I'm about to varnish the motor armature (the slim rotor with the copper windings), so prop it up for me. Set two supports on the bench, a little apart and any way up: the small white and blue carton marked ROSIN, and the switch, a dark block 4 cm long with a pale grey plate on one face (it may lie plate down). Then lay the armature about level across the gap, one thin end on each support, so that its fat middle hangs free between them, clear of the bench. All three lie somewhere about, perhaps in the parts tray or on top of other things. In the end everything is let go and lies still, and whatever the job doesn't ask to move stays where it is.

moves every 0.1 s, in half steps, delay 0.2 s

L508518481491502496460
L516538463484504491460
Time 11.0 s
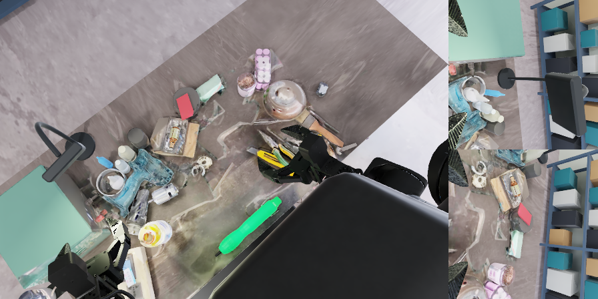C576 R527721314437556554565500576095e623634233 L425698261457558569585500553095e503648150

L524558441473506486460
L532576423467506481471e450486467
L531576421467508481487e444486468
L528580412463510484495
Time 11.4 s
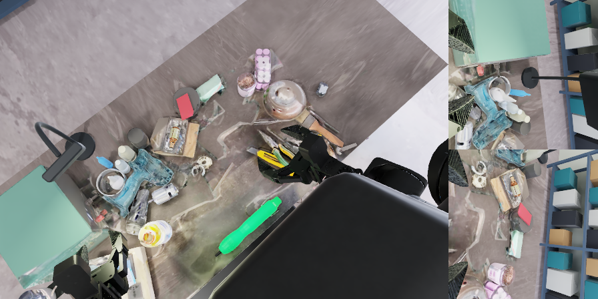C576 R527721314437556554565500576095e623634233 L430708252465571560586500551055e500647148

L529574425467508481500
L526570435470506484500
L519562452475506487500
L517554465479506488500
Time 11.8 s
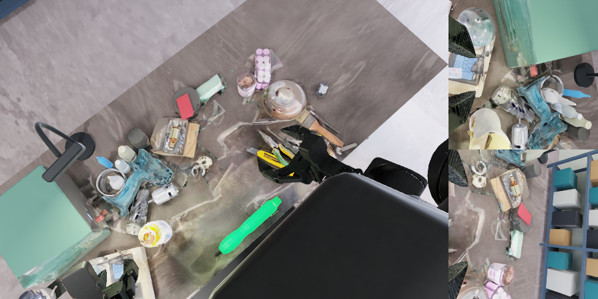C576 R527721314437556554565500576095e623634233 L436724235478588542589500546048e491646145

L507538483489502495500
L503528495
L501516498
L501508498e488498499
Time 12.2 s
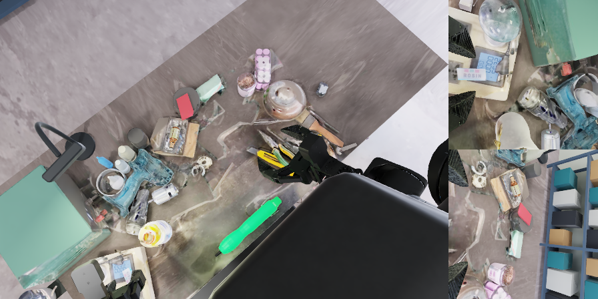C576 R527721314437556554565500576095e623634233 L439734229485594532590500543047e486647146

Le488498499
hold
hold
hold
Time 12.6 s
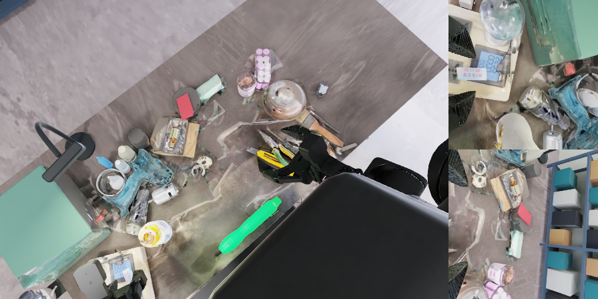C576 R527721314437556554565500576095e623634233 L439736228485594531590500544047e485647146

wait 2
L500514500
L500524500498502499500
L502526497
L497520500
L501518498
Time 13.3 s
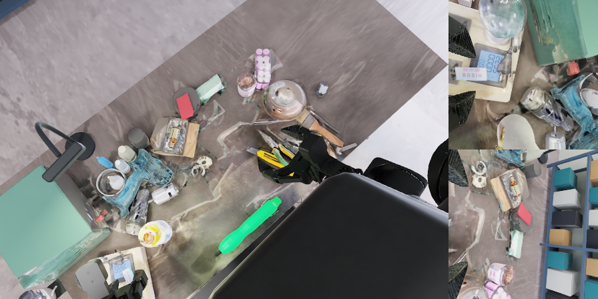C576 R527721314437556554565500576095e623634233 L439739228485594531590500543047e485647147

L498514499
L500514500
L500514500
L501514498
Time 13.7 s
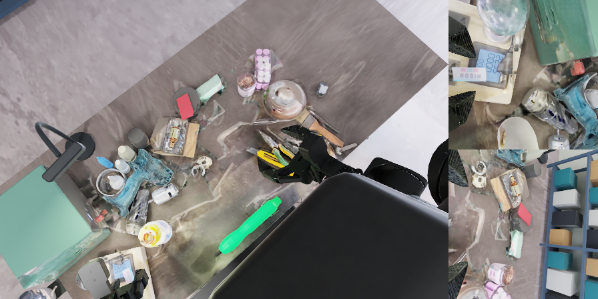C576 R527721314437556554565500576095e623634233 L439742228485594531590500543047e484647147

L500508500
hold
hold
hold
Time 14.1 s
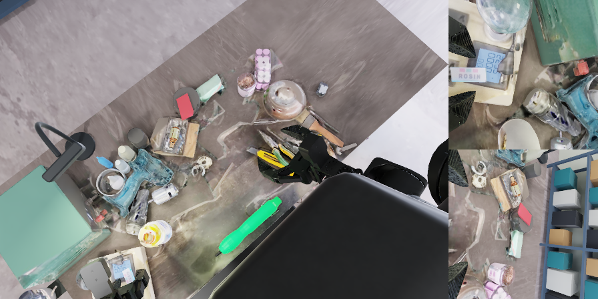C576 R527721314437556554565500576095e623634233 L439744228485594531590500543047e484648148

hold
L501500498500500500460
L501500498500500500460
L500500500500500500464
L500500500500500500482
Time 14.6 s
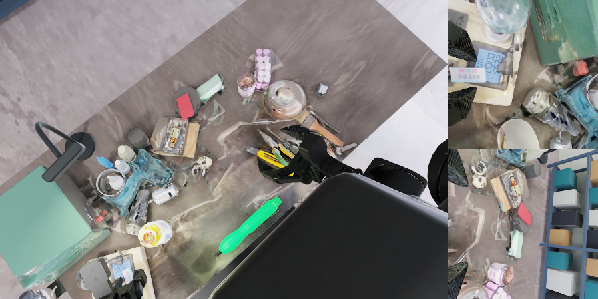C576 R527721314437556554565500576095e623634233 L439744228485594531590500543028e484648148

L500500500500500500483
L500500500500500500483
L504472498
L507446493
L537432499502494501490
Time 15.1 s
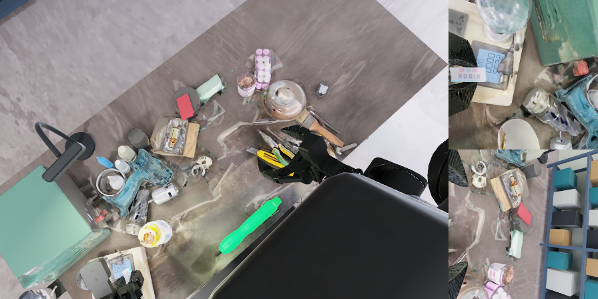C576 R527721314437556554565500576095e623634233 L439743228485594530591500543019e485647147

L569432500502488501490
L604456512502486497490
L614478519501486498490
L623494533502486497490
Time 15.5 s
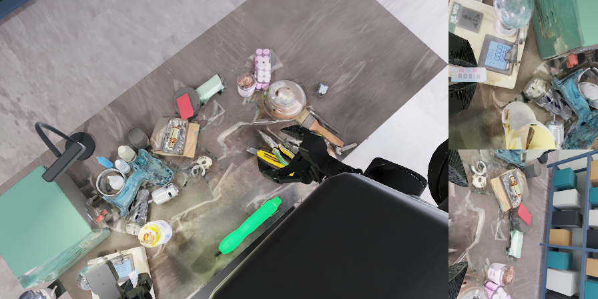C576 R527721314437556554565500576095e623634233 L448731228483594530588501548019e495646146

L624500543501486496490
L607508563500486497490e557502540
L595514584502486497490e535514551
L569522597501488498490
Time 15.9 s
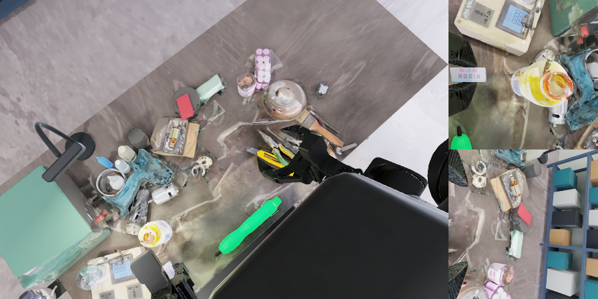C576 R527721314437556554565500576095e623634233 L471730235480594527582501557019e513646152

L559524610502488497490
L544524614503488500490
L544524612502488501490
L545526613500488500490
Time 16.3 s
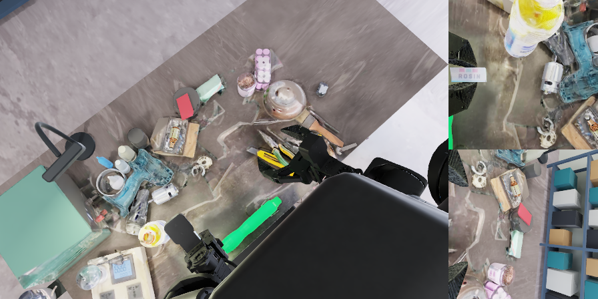C576 R527721314437556554565500576095e623634233 L485735254478594525575500566019e513651164

L545530610500488500490e429532594
L534540595502490501490
L523554575499494504490
L514558542499494502490e451506566
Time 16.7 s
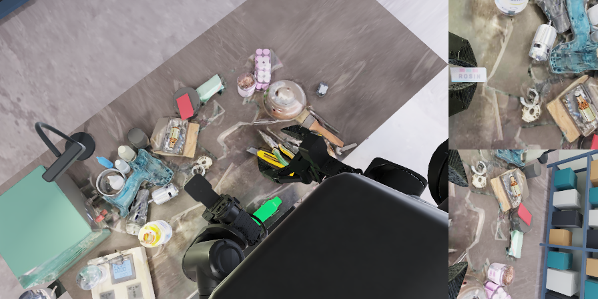C576 R527721314437556554565500576095e623634233 L495741276476594523567499574019e503658180

L504554522500496503490
L496542502
L500528500
L500512503e478500514
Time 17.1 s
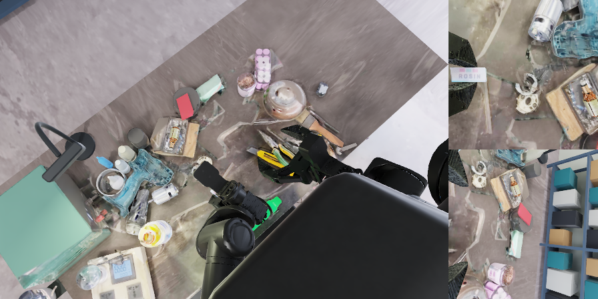C576 R527721314437556554565500576095e623634233 L497752284474594522564500577019e495659192

Le481500509
L493500500
hold
hold
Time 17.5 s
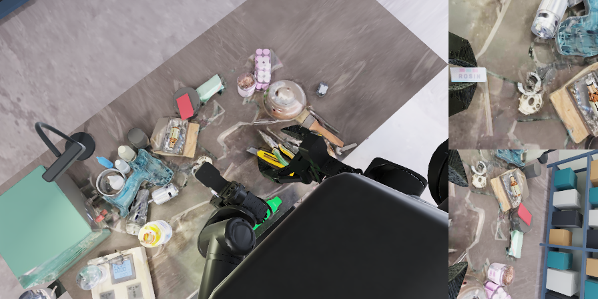C576 R527721314437556554565500576095e623634233 L498754284474594523564499577019e492659194

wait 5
L500506500
L500512500
L500514500
L502508504e478498514
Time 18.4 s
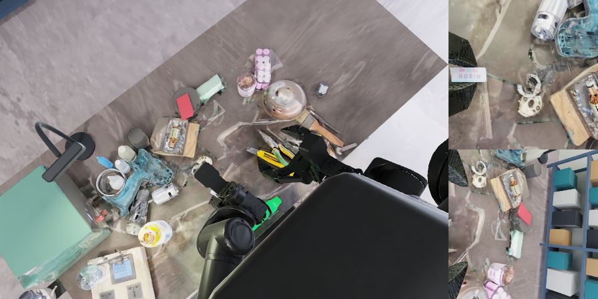C576 R527721314437556554565500576095e623634233 L497755283474594522564500577019e491659194

L502506504e472498515
L494504505
L498504503
L502504501
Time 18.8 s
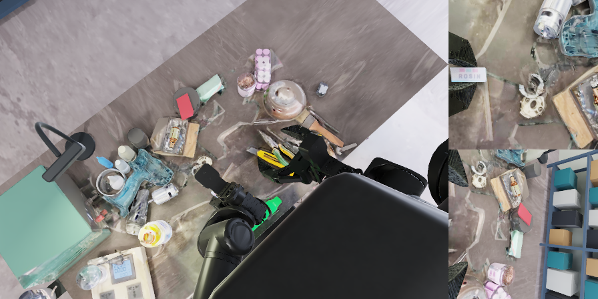C576 R527721314437556554565500576095e623634233 L497757284474594522564500577019e489659196

L503504502e485498511
L504504505e481498513
L496502502
L500500500
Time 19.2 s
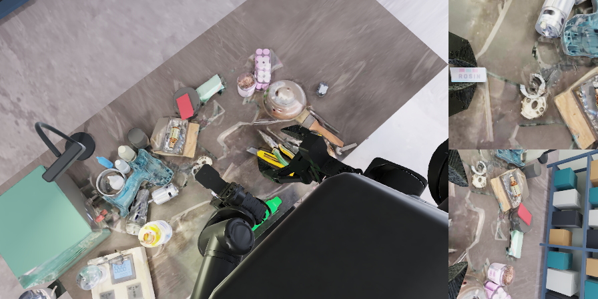C576 R527721314437556554565500576095e623634233 L498758284474594522563499577019e487659197

L500500500
hold
hold
R500500500500500500460 L500500500500500500521
R500500500500500500460 L500500500500500500521
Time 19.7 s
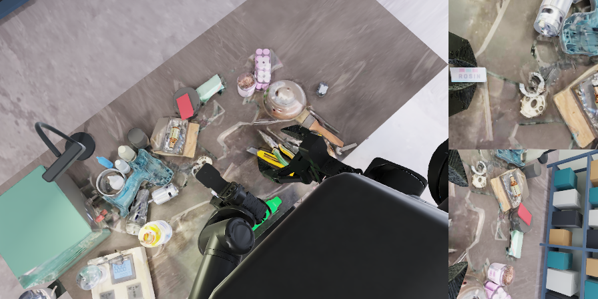C576 R527721314437556554565500576095e623634233 L498758284474594522564500577019e486658198

R500500500500500500465 L500500500500500500518
R500500500500500500481 L500500500500500500508
R500500500500500500495
hold
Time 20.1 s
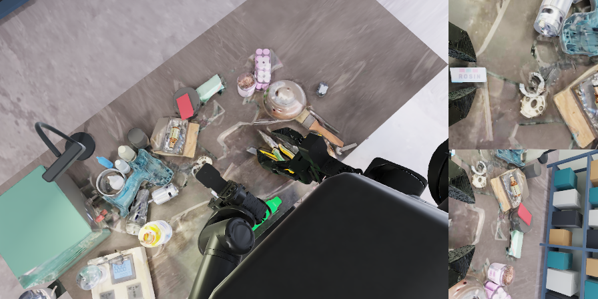C576 R527721314437556554565500576057e623634234 L498758284474594522564500577037e486658198

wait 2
R518508520502484490500 L500474500
R534516539505468479500 L500446500
R549514566510458473500 L497416493503504500500
R549516566511454471500e546480618 L489400480504506501500
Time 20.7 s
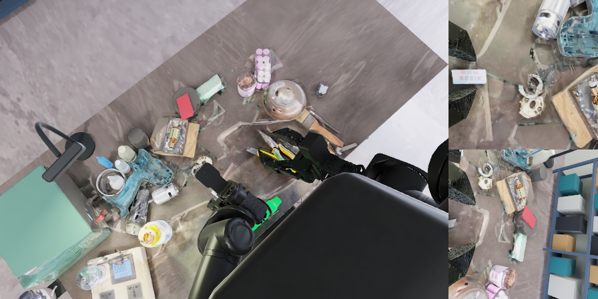C576 R530723315436559548558497581055e626633238 L497755284473594521564501577038e485658196

R554518572512452469500 L472420446504506501500
R555520568510452468500 L462444419504508501500
R554518572510454468500 L452468398502508504500
R554518570510452468500 L453478396503508502500
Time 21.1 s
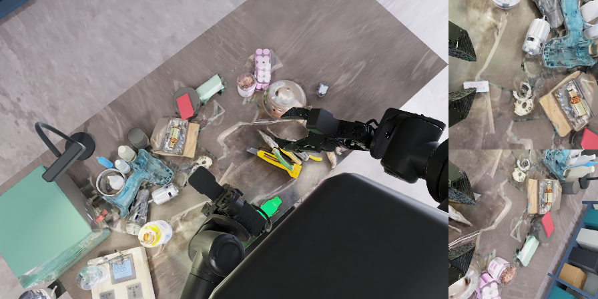C576 R540727326436571530526483595055e634629260 L493738276473593525567499574038e476658184

R554516570509452470500 L452484395502508501500
R556516566509454470500 L447484394502506501500
R558514568509454470500 L444484399503506502500e458436397
R556512566509452470500 L439486399502508504500e460426404
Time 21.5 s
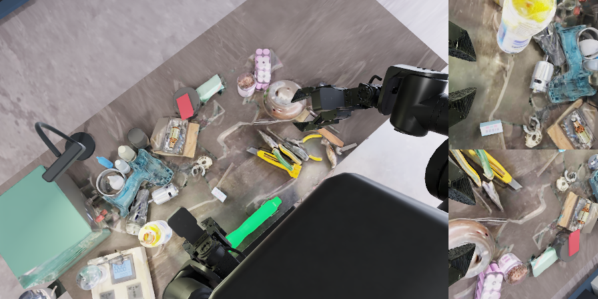C576 R551731338446583513488476596055e635623281 L483734255473592528571500571038e464650163

R556508569511452471500 L441490407500506503500
R556506569511454471500 L440492419500506503500
R559508569509456470500 L449494440
R555508568509456470500 L457496450502504501500
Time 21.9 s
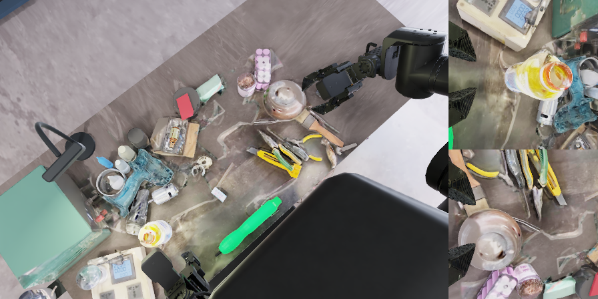C576 R564735349463593501450479584055e630619297 L470731236473591531574500567038e454636146

R549518569510456473500 L473496469
R544528565510456473500 L480498476
R524542546508460474500 L493496493
R503552531506462477500 L498498496
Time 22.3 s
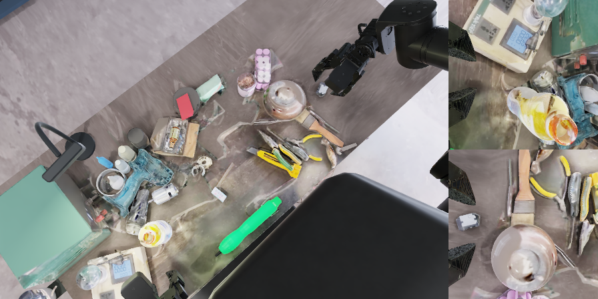C576 R578739361486599498420490559055e621621306 L462731227473591532576500565038e448626140

R490544515502476490500 L502498501
R483528510501492498500
R494512505
R493504500
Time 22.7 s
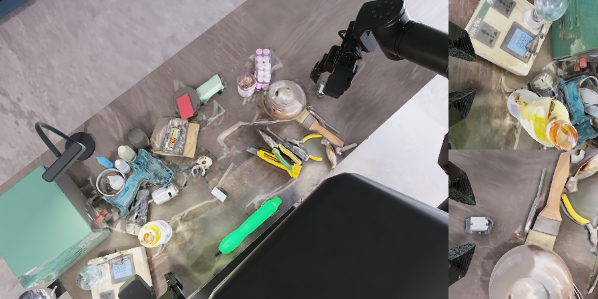C576 R581749365500600500408500540055e609627311 L461731226473591532576500565038e447625140

hold
hold
hold
hold
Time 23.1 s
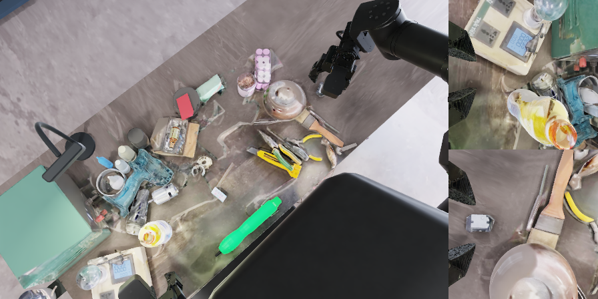C576 R580750366500600500408500540055e607628311 L461730226473591532576500565038e447625140

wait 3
R501514498
R501524498
R500526497500502500500
R497520500
R498516499
R498514499
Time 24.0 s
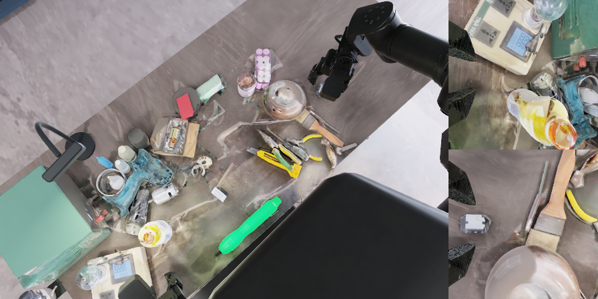C576 R581754366500600500408500540055e603630312 L461730226473591532576499565038e447624140

R498514499
R500514500500502500500
R499512502
R497506500
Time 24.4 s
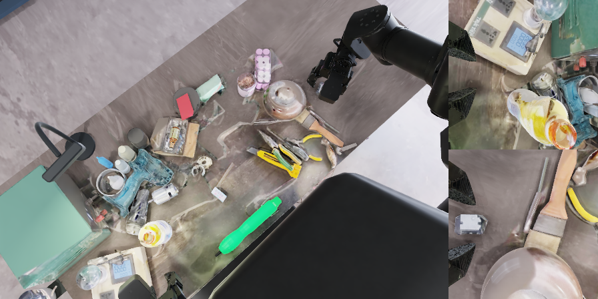C576 R581757365500600500409500541055e600632312 L461730226473591532576499565038e447624140

R497502500
hold
hold
R500500500500500500460
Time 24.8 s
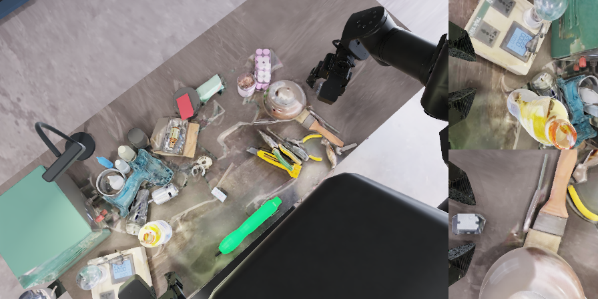C576 R581759365500600500409500541055e598632312 L461730226473591532576499565038e447624140

R500500500500500500460
R500500500500500500460
R500500500500500500472
R500500500500500500472
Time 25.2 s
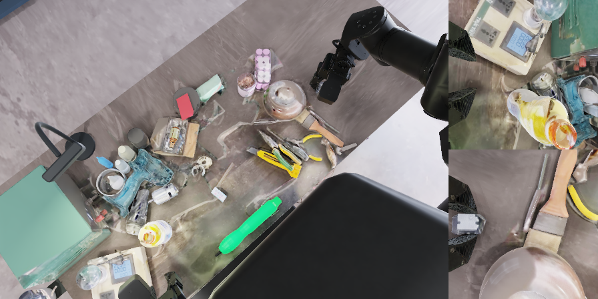C576 R581759365500600500409500541029e598632312 L461730226473591532576499565038e447624140

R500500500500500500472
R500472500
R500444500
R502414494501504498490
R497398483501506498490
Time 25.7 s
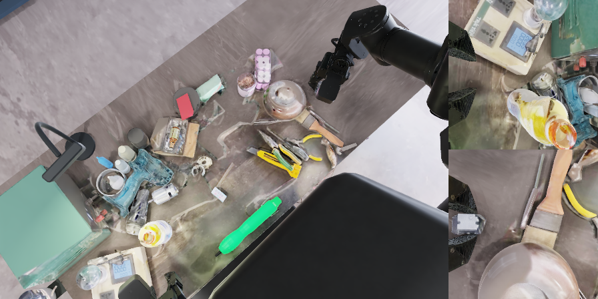C576 R579755365499600500409499541029e602631311 L461730226473591532576499565038e447624140

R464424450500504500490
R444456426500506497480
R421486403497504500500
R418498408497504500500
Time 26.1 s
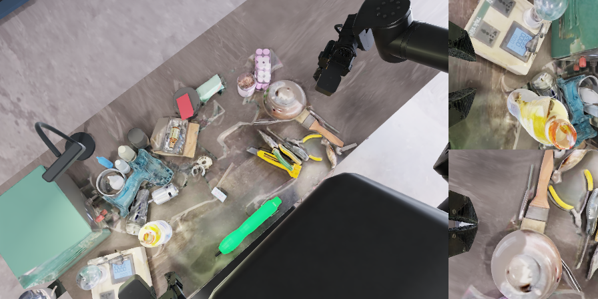C576 R573738361500600501411499547001e618623308 L461730226473591532576499565038e447624140

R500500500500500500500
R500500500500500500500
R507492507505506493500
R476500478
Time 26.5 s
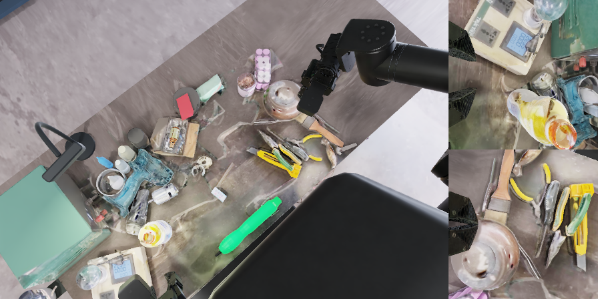C576 R564737351500600500412500548000e620625304 L461730226473591532576499565038e447624140

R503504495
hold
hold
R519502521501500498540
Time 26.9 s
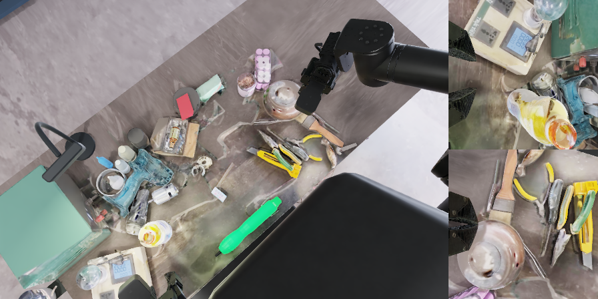C576 R563736350501600501413500548000e620624304 L461730226473591532576499565038e447624140

R534504541501500498540
R554504572504500498540
R566504590507500497528
R566516590508500496516
R556526581508500496508
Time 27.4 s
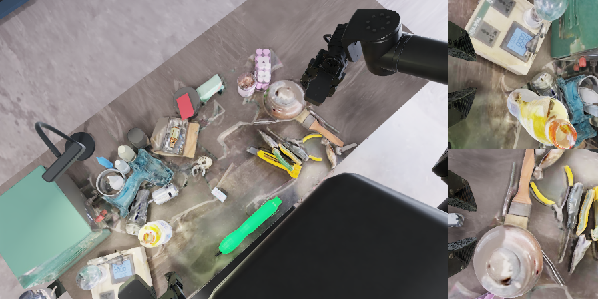C576 R571738359502600502412500548042e618624307 L461730226473591532576499565038e447624140

R529540550
R510548527503500500500
R496540509
R493528503
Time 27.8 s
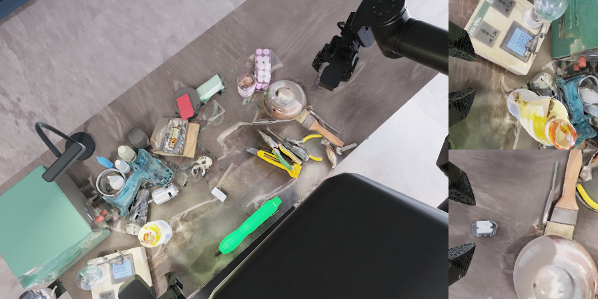C576 R582745372505600507412501547054e611626310 L461730226473591532576499565038e447624140

R493512503
R494504501
R496500502
hold
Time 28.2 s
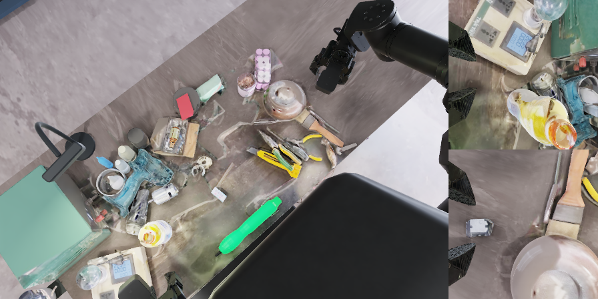C576 R582750373505600507412501547054e606629311 L461730226473591532576499565038e447624140

hold
hold
R496514502
R496526502502498501500
R493526500
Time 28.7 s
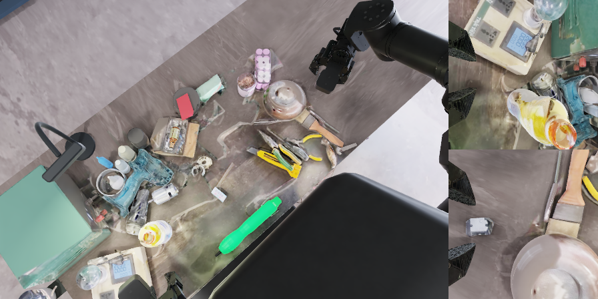C576 R582751373504600507412501547054e605630311 L461730226473591532576499565038e447624140

R494522501
R496518502500498500500
R496514502
R496512502
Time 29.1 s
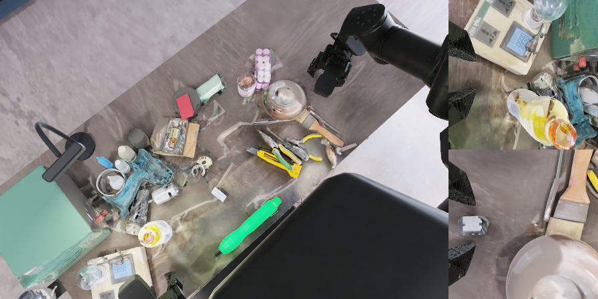C576 R581756373504600508411500546054e600632312 L461730226473591532576499565038e447624140

R495512504
R496514502502498501500
R496508502
hold
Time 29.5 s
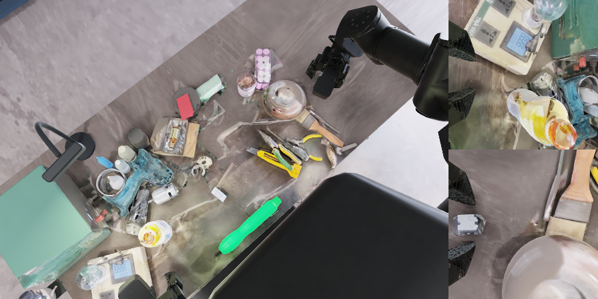C576 R581759373504600508411500545054e595633313 L461730226473591532576499565038e447624140

hold
hold
hold
R500500500500500500460
R500500500500500500460
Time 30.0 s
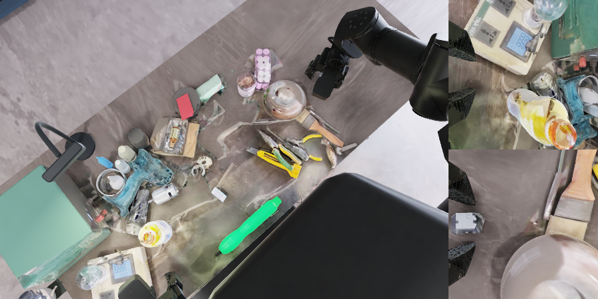C576 R581759373504600508411499545054e594633313 L461730226473591532576499565038e447624140

R500500500500500500460
R500500500500500500472
R500500500500500500472
R500500500500500500472
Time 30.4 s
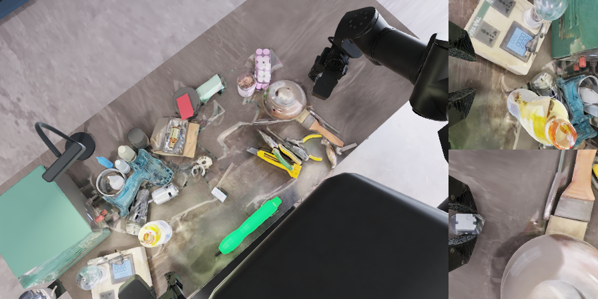C576 R581759373503600508411499545029e595633313 L461730226473591532576499565038e447624140

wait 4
R500470500
R500440500
R504410491500502500490
R502394477501504498490
R477420439501504498490
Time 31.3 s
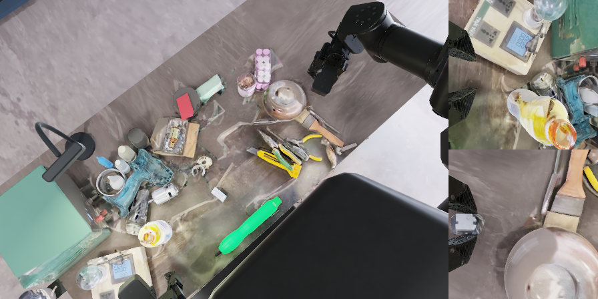C576 R578751373503600508411499546029e604630311 L461730226473591532576499565038e447624140

R460456404
R442490381496502499490
R439500386
R423502390499504502490
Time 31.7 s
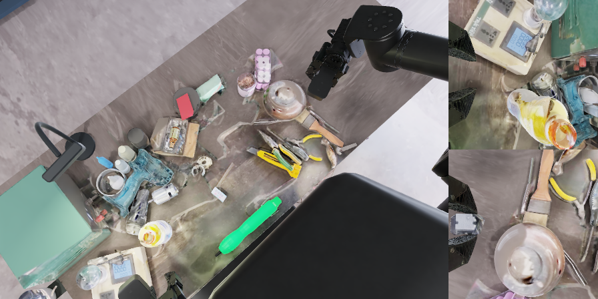C576 R571736361504600509413499549029e619623306 L461730226473591532576499565038e447624140

R416504394499504502490
R407504396496504502490
R401502404496506502490
R397500410498506503490
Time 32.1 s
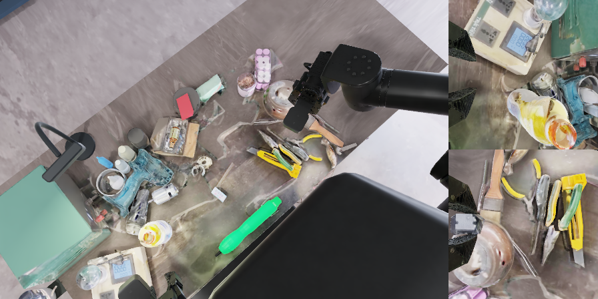C576 R557736341505599509415500552029e619630299 L461730226473591532576499565038e447624140

R394500411499504504490
R395498409498504503490
R394498408498504503490
R393506412499506504490
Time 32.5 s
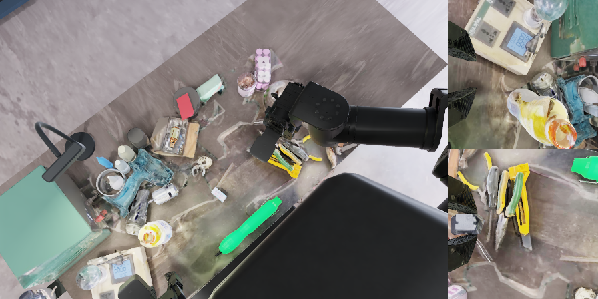C576 R538737323506599508417500556029e609642291 L461730226473591532576499565038e447624140

R398516411498506503490
R422546430
R444572451497504500490
R479574478498506499490
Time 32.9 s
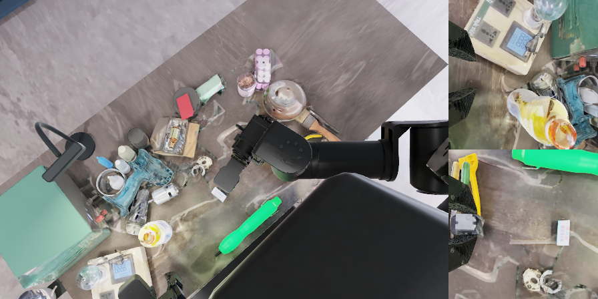C576 R519740306505600508419499558029e595651283 L461730226473591532576499565038e447624140

R490564490
R500544500
R500526500
R499512502
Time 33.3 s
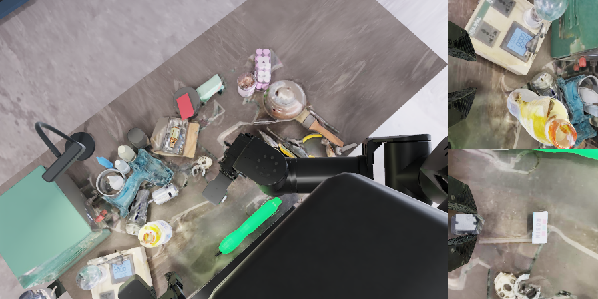C576 R514754301505600507420499560029e586655278 L461730226473591532576499565038e447624140

hold
hold
hold
hold
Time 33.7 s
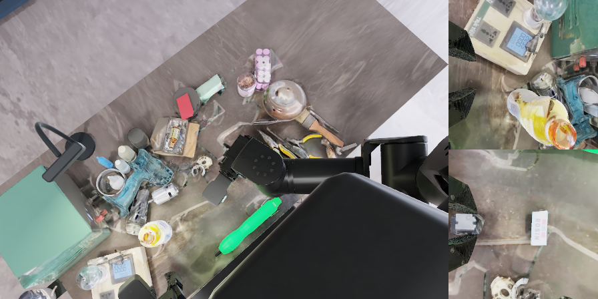C576 R514756301505600507420500560029e584655277 L461730226473591532576499565038e447624140

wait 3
R498506499
R498512499
R500514497
R500514497
R500508497
hold
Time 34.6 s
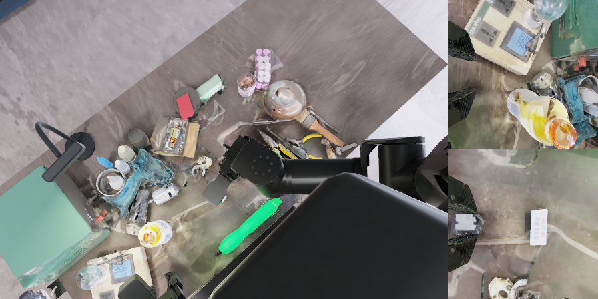C576 R514758301505600507420499561029e583655277 L461730226473591532576499565038e447624140

hold
hold
R500500500500500500515
R500500500500500500515
R500500500500500500512
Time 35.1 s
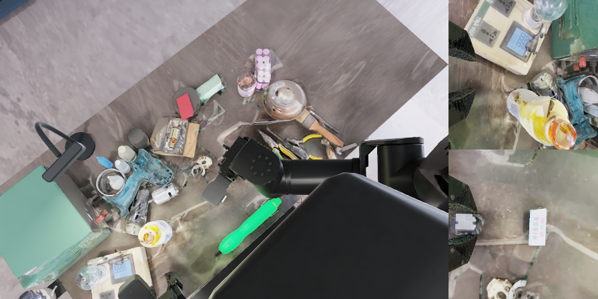C576 R514759301505600507420499561029e583656277 L461730226473591532576499565038e447624140

R500500500500500500505
hold
hold
hold
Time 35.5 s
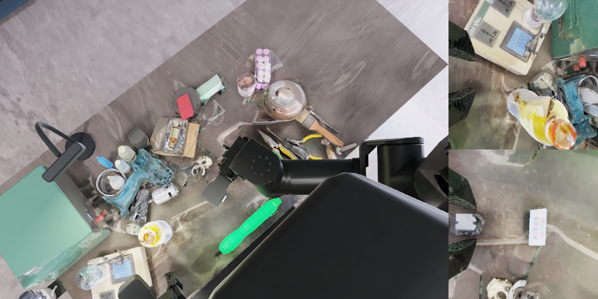C576 R514759301505600507420499561042e583655277 L461730226473591532576499565038e447624140

R500472500
R500446500
R490418508504490505500
R484402513505480511500
R448424532507476515500
R420454551508476513500
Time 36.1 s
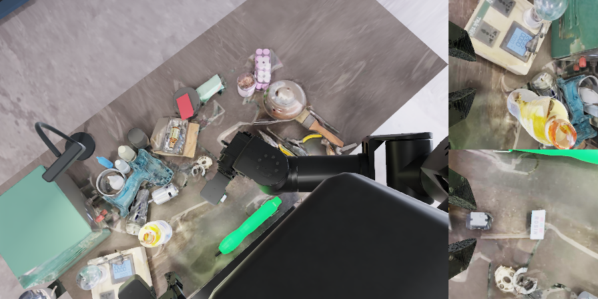C576 R511746302502600508418497557042e586654280 L461730226473591532576499565038e447624140

R397476562508476513500
R391488568508476513500
R393494564508478513500
R391492565507478515500
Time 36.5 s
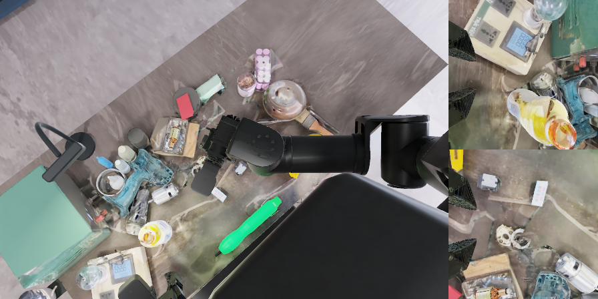C576 R495738311491599511409487540042e582652288 L461730226473591532576499565038e447624140

R400498559506478512500
R410500559508480510500
R432516540506484509500
R452528530504488508500
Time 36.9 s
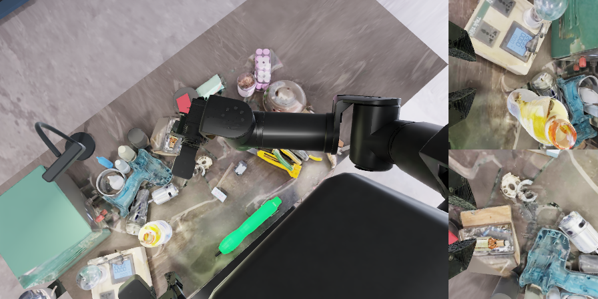C576 R474738322479597513406477524042e568649295 L461730226473591532576499565038e447624140

R481532513502494501500e468486514
R495524507e480490511
R499510504
hold
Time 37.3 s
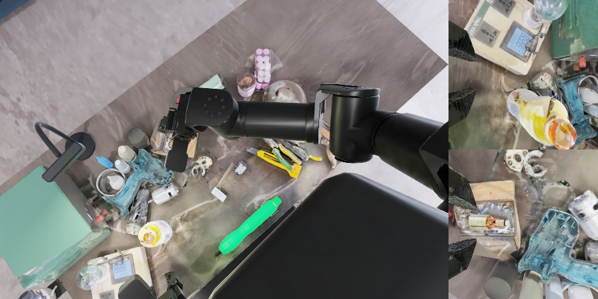C576 R466744326474596513405472516042e559646298 L461730226473591532576499565038e447624140

hold
hold
R499506502
R498512503
R497514500
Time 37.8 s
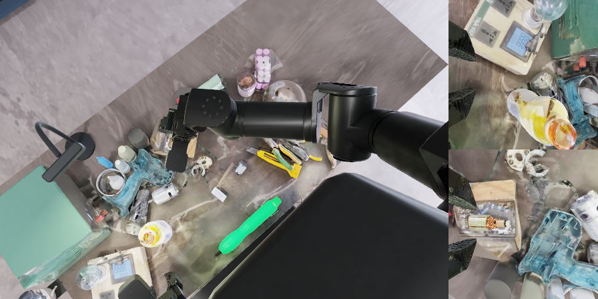C576 R466745327474596514405472516042e558645298 L461730226473591532576499565038e447624140

R496514499
R496514499
R497514500
R497512500e490492508
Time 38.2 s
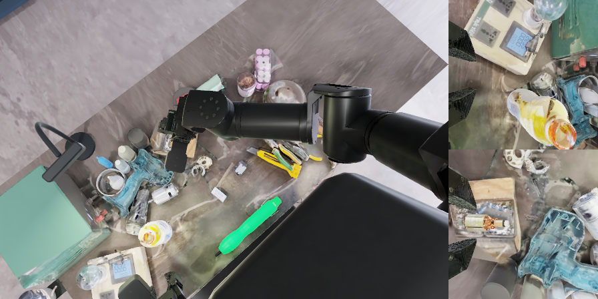C576 R465748327474596514405472516042e556645297 L461730226473591532576499565038e447624140

R497512500e489492509
R499510509
R500512507
R496514499
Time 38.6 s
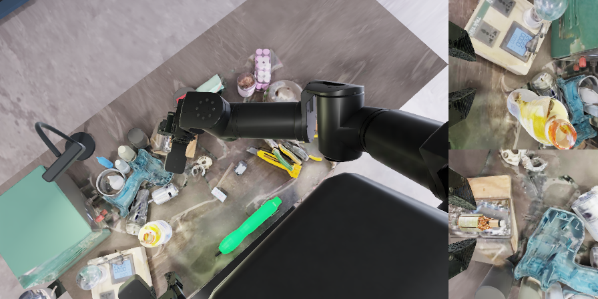C576 R465750327474596514405472516042e553644298 L461730226473591532576499565038e447624140

R496514499
R496514502500498500500
R497512500
R498506499
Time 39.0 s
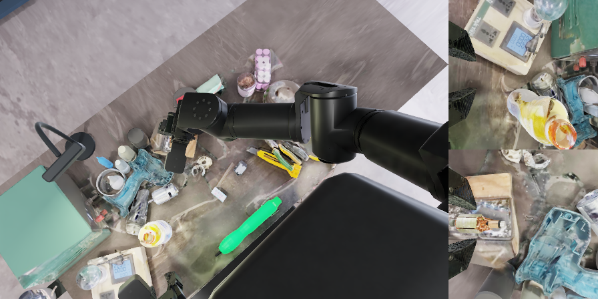C576 R464753328474596514405472516042e550643297 L461730226473591532576499565038e447624140

hold
hold
hold
hold
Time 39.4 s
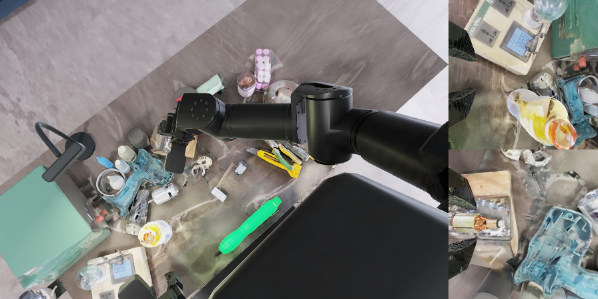C576 R463754328474596514405472516042e548643296 L461730226473591532576499565038e447624140

R502500501500500500460
R502500501500500500460
R500500500500500500469
R502500501500500500473
R500500500500500500473
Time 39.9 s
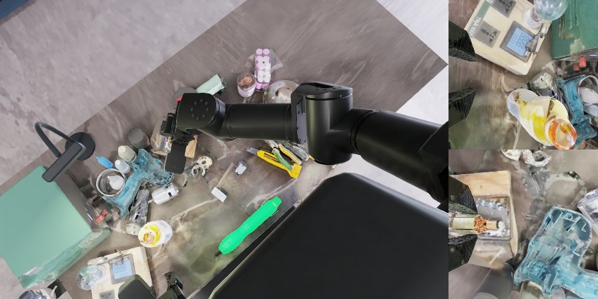C576 R463754328474596514405472516028e548643297 L461730226473591532576499565038e447624140

R500500500500500500473
R500472500
R500446500
R520428485500512503490
R546424466500522503490
R574458433498524503490
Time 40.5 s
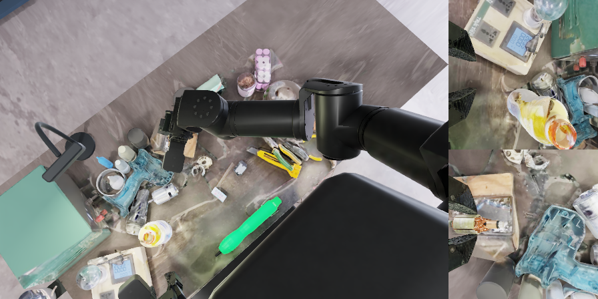C576 R464747327475596514405473517028e555644298 L461730226473591532576499565038e447624140

R591488420497526500490
R601506409497526498490
R596506409497524500490
R597510407497524500490
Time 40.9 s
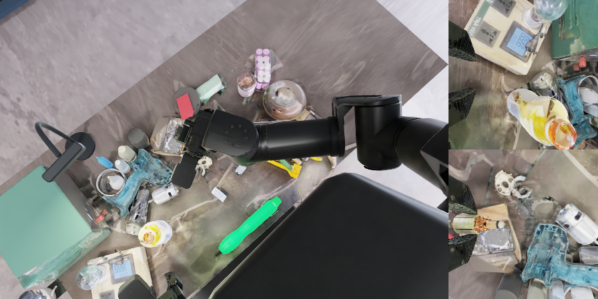C576 R479738317477595520411471535028e574650293 L461730226473591532576499565038e447624140

R601512409497526498490
R588528417496524499490
R573542427496520499490
R549554454497518498490
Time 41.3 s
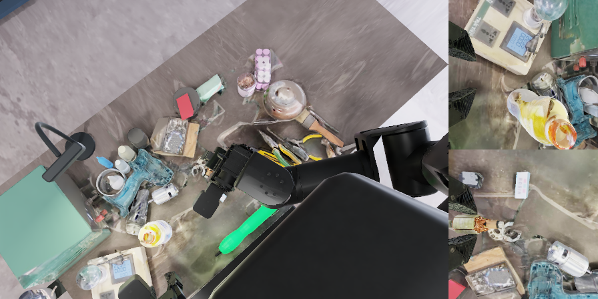C576 R497739301481595524419471551028e587653282 L461730226473591532576499565038e447624140

R521560473498514499490
R506544492500510500490
R502528497
R500514500
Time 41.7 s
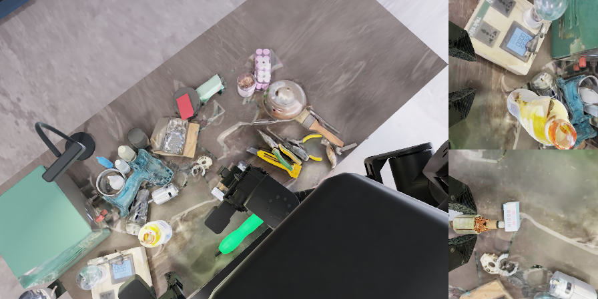C576 R505750293484596524425472560028e590655273 L461730226473591532576499565038e447624140

R500504500
Re497500508
hold
R497496505
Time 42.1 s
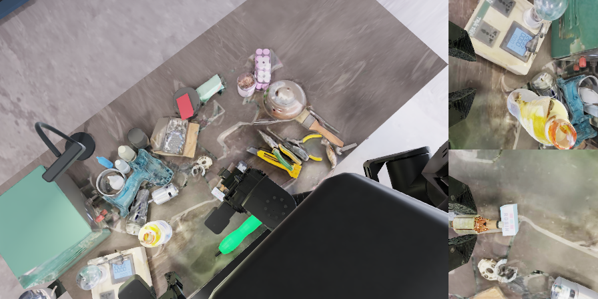C576 R506752292484596524426472561028e589656271 L461730226473591532576499565038e447624140

R497496505
R498498503
hold
hold
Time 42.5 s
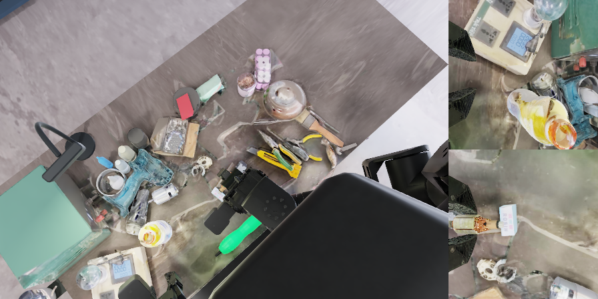C576 R506752292484596524426472561028e589655272 L461730226473591532576499565038e447624140

hold
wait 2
R501506498496498502490
R501512498494498505490
R504514501494498505490
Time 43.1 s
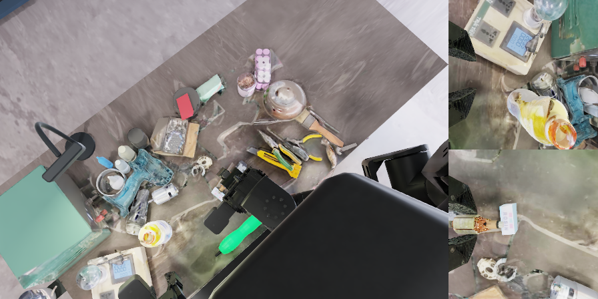C576 R505752292483596524426472561028e589655272 L461730226473591532576499565038e447624140

R507514497495498504490
R504510498
R504508498
R502508497
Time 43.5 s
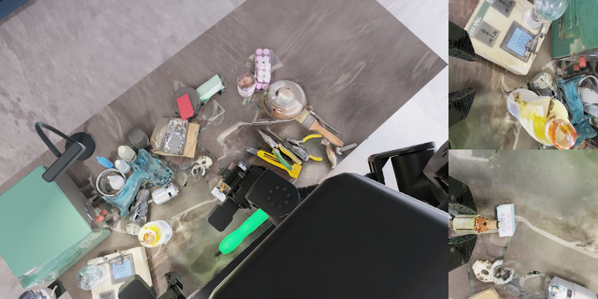C576 R505754293480596520426471561028e591655273 L461730226473591532576499565038e447624140

R500500500
R500500500
hold
hold
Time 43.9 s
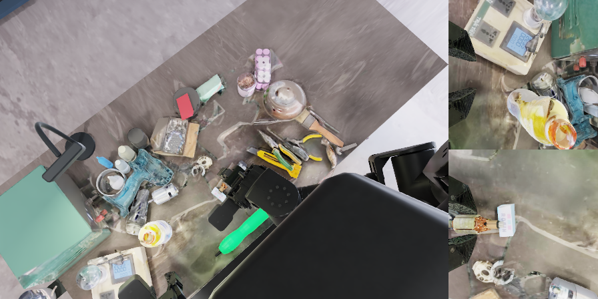C576 R505755293480596520426471561028e591655273 L461730226473591532576499565038e447624140

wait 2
R502502497
R507502493
R507502493
R506502495
R504502498
R504502498
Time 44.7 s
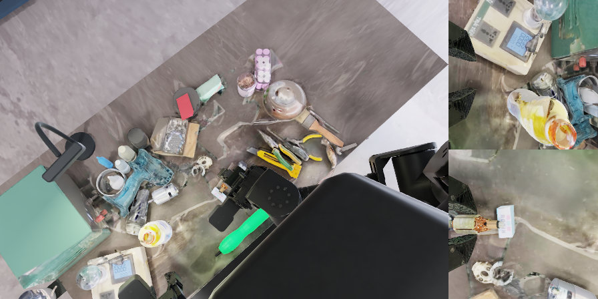C576 R505755292479596520426471561028e592655273 L461730226473591532576499565038e447624140

R504502498
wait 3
R501500498502500501521
R501500498502500501521
R501500498500500500518
R496498502500500500508
R496498502
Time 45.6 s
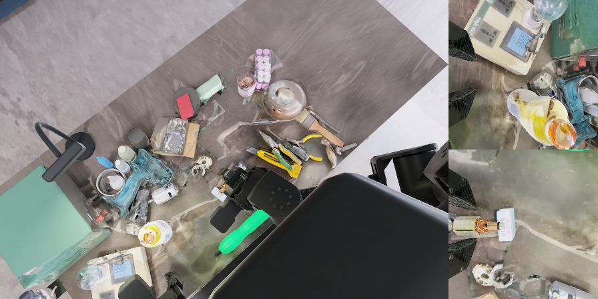C576 R506755292479596520426471561043e592655273 L461730226473591532576499565038e447624140

R496498502
hold
hold
R499474502
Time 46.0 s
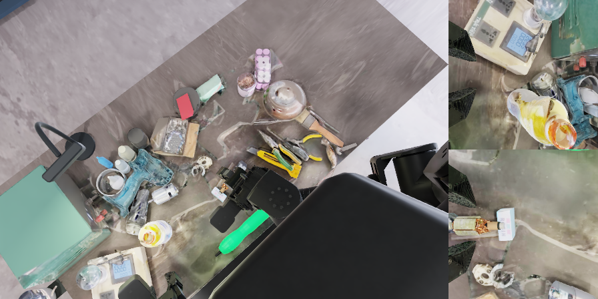C576 R506755292480596520426471561048e592655273 L461730226473591532576499565038e447624140

R499448502
R506426509
R517418517
R524430524
R526448526
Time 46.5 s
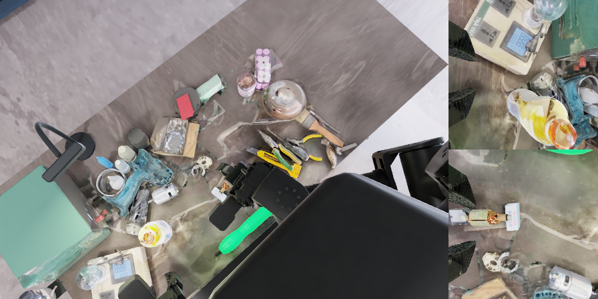C576 R507743293480596520426471561048e596653276 L461730226473591532576499565038e447624140

R523466523
R519476518
R511490508
R506498502
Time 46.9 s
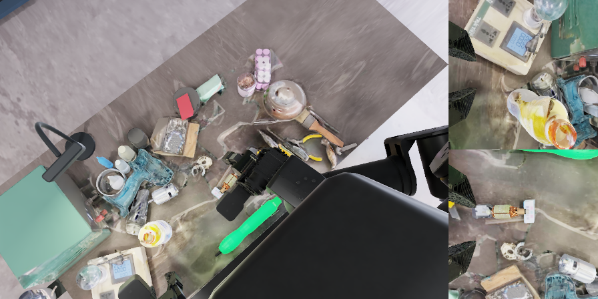C576 R511733298479596520426471561048e602650281 L461730226473591532576499565038e447624140

R504502498
R504502498
R504502498
hold
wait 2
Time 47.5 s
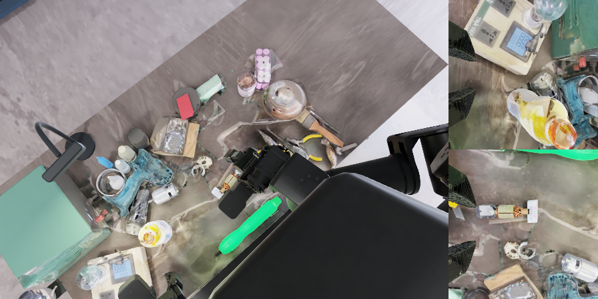C576 R511732299479596520426471561048e603649282 L461730226473591532576499565038e447624140

hold
hold
hold
hold
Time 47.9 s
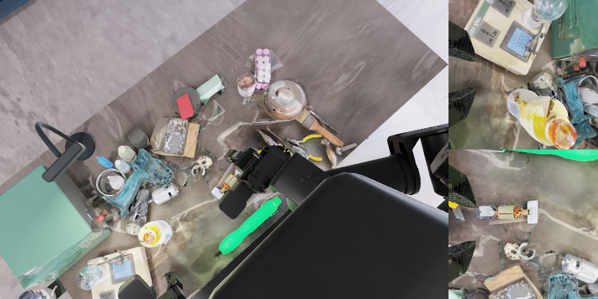C576 R512732298479596520426471561048e603649281 L461730226473591532576499565038e447624140

hold
hold
hold
hold
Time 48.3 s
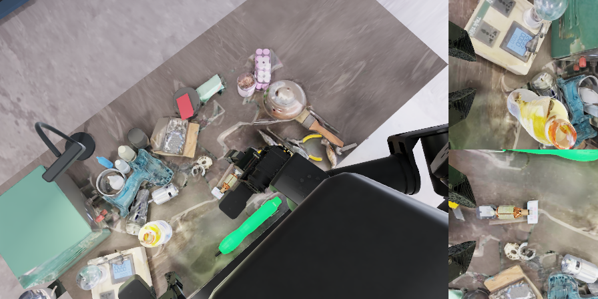C576 R512732298479596520426471561048e603649281 L461730226473591532576499565038e447624140

hold
hold
hold
hold
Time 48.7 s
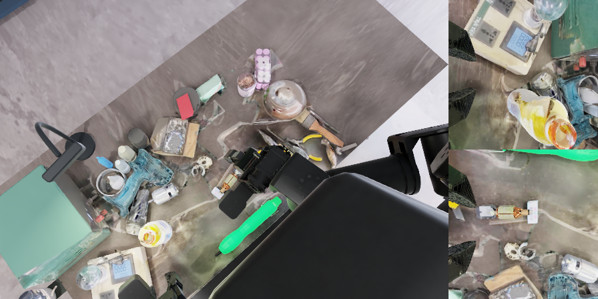C576 R512732298479596520426471561048e603649281 L461730226473591532576499565038e447624140

done
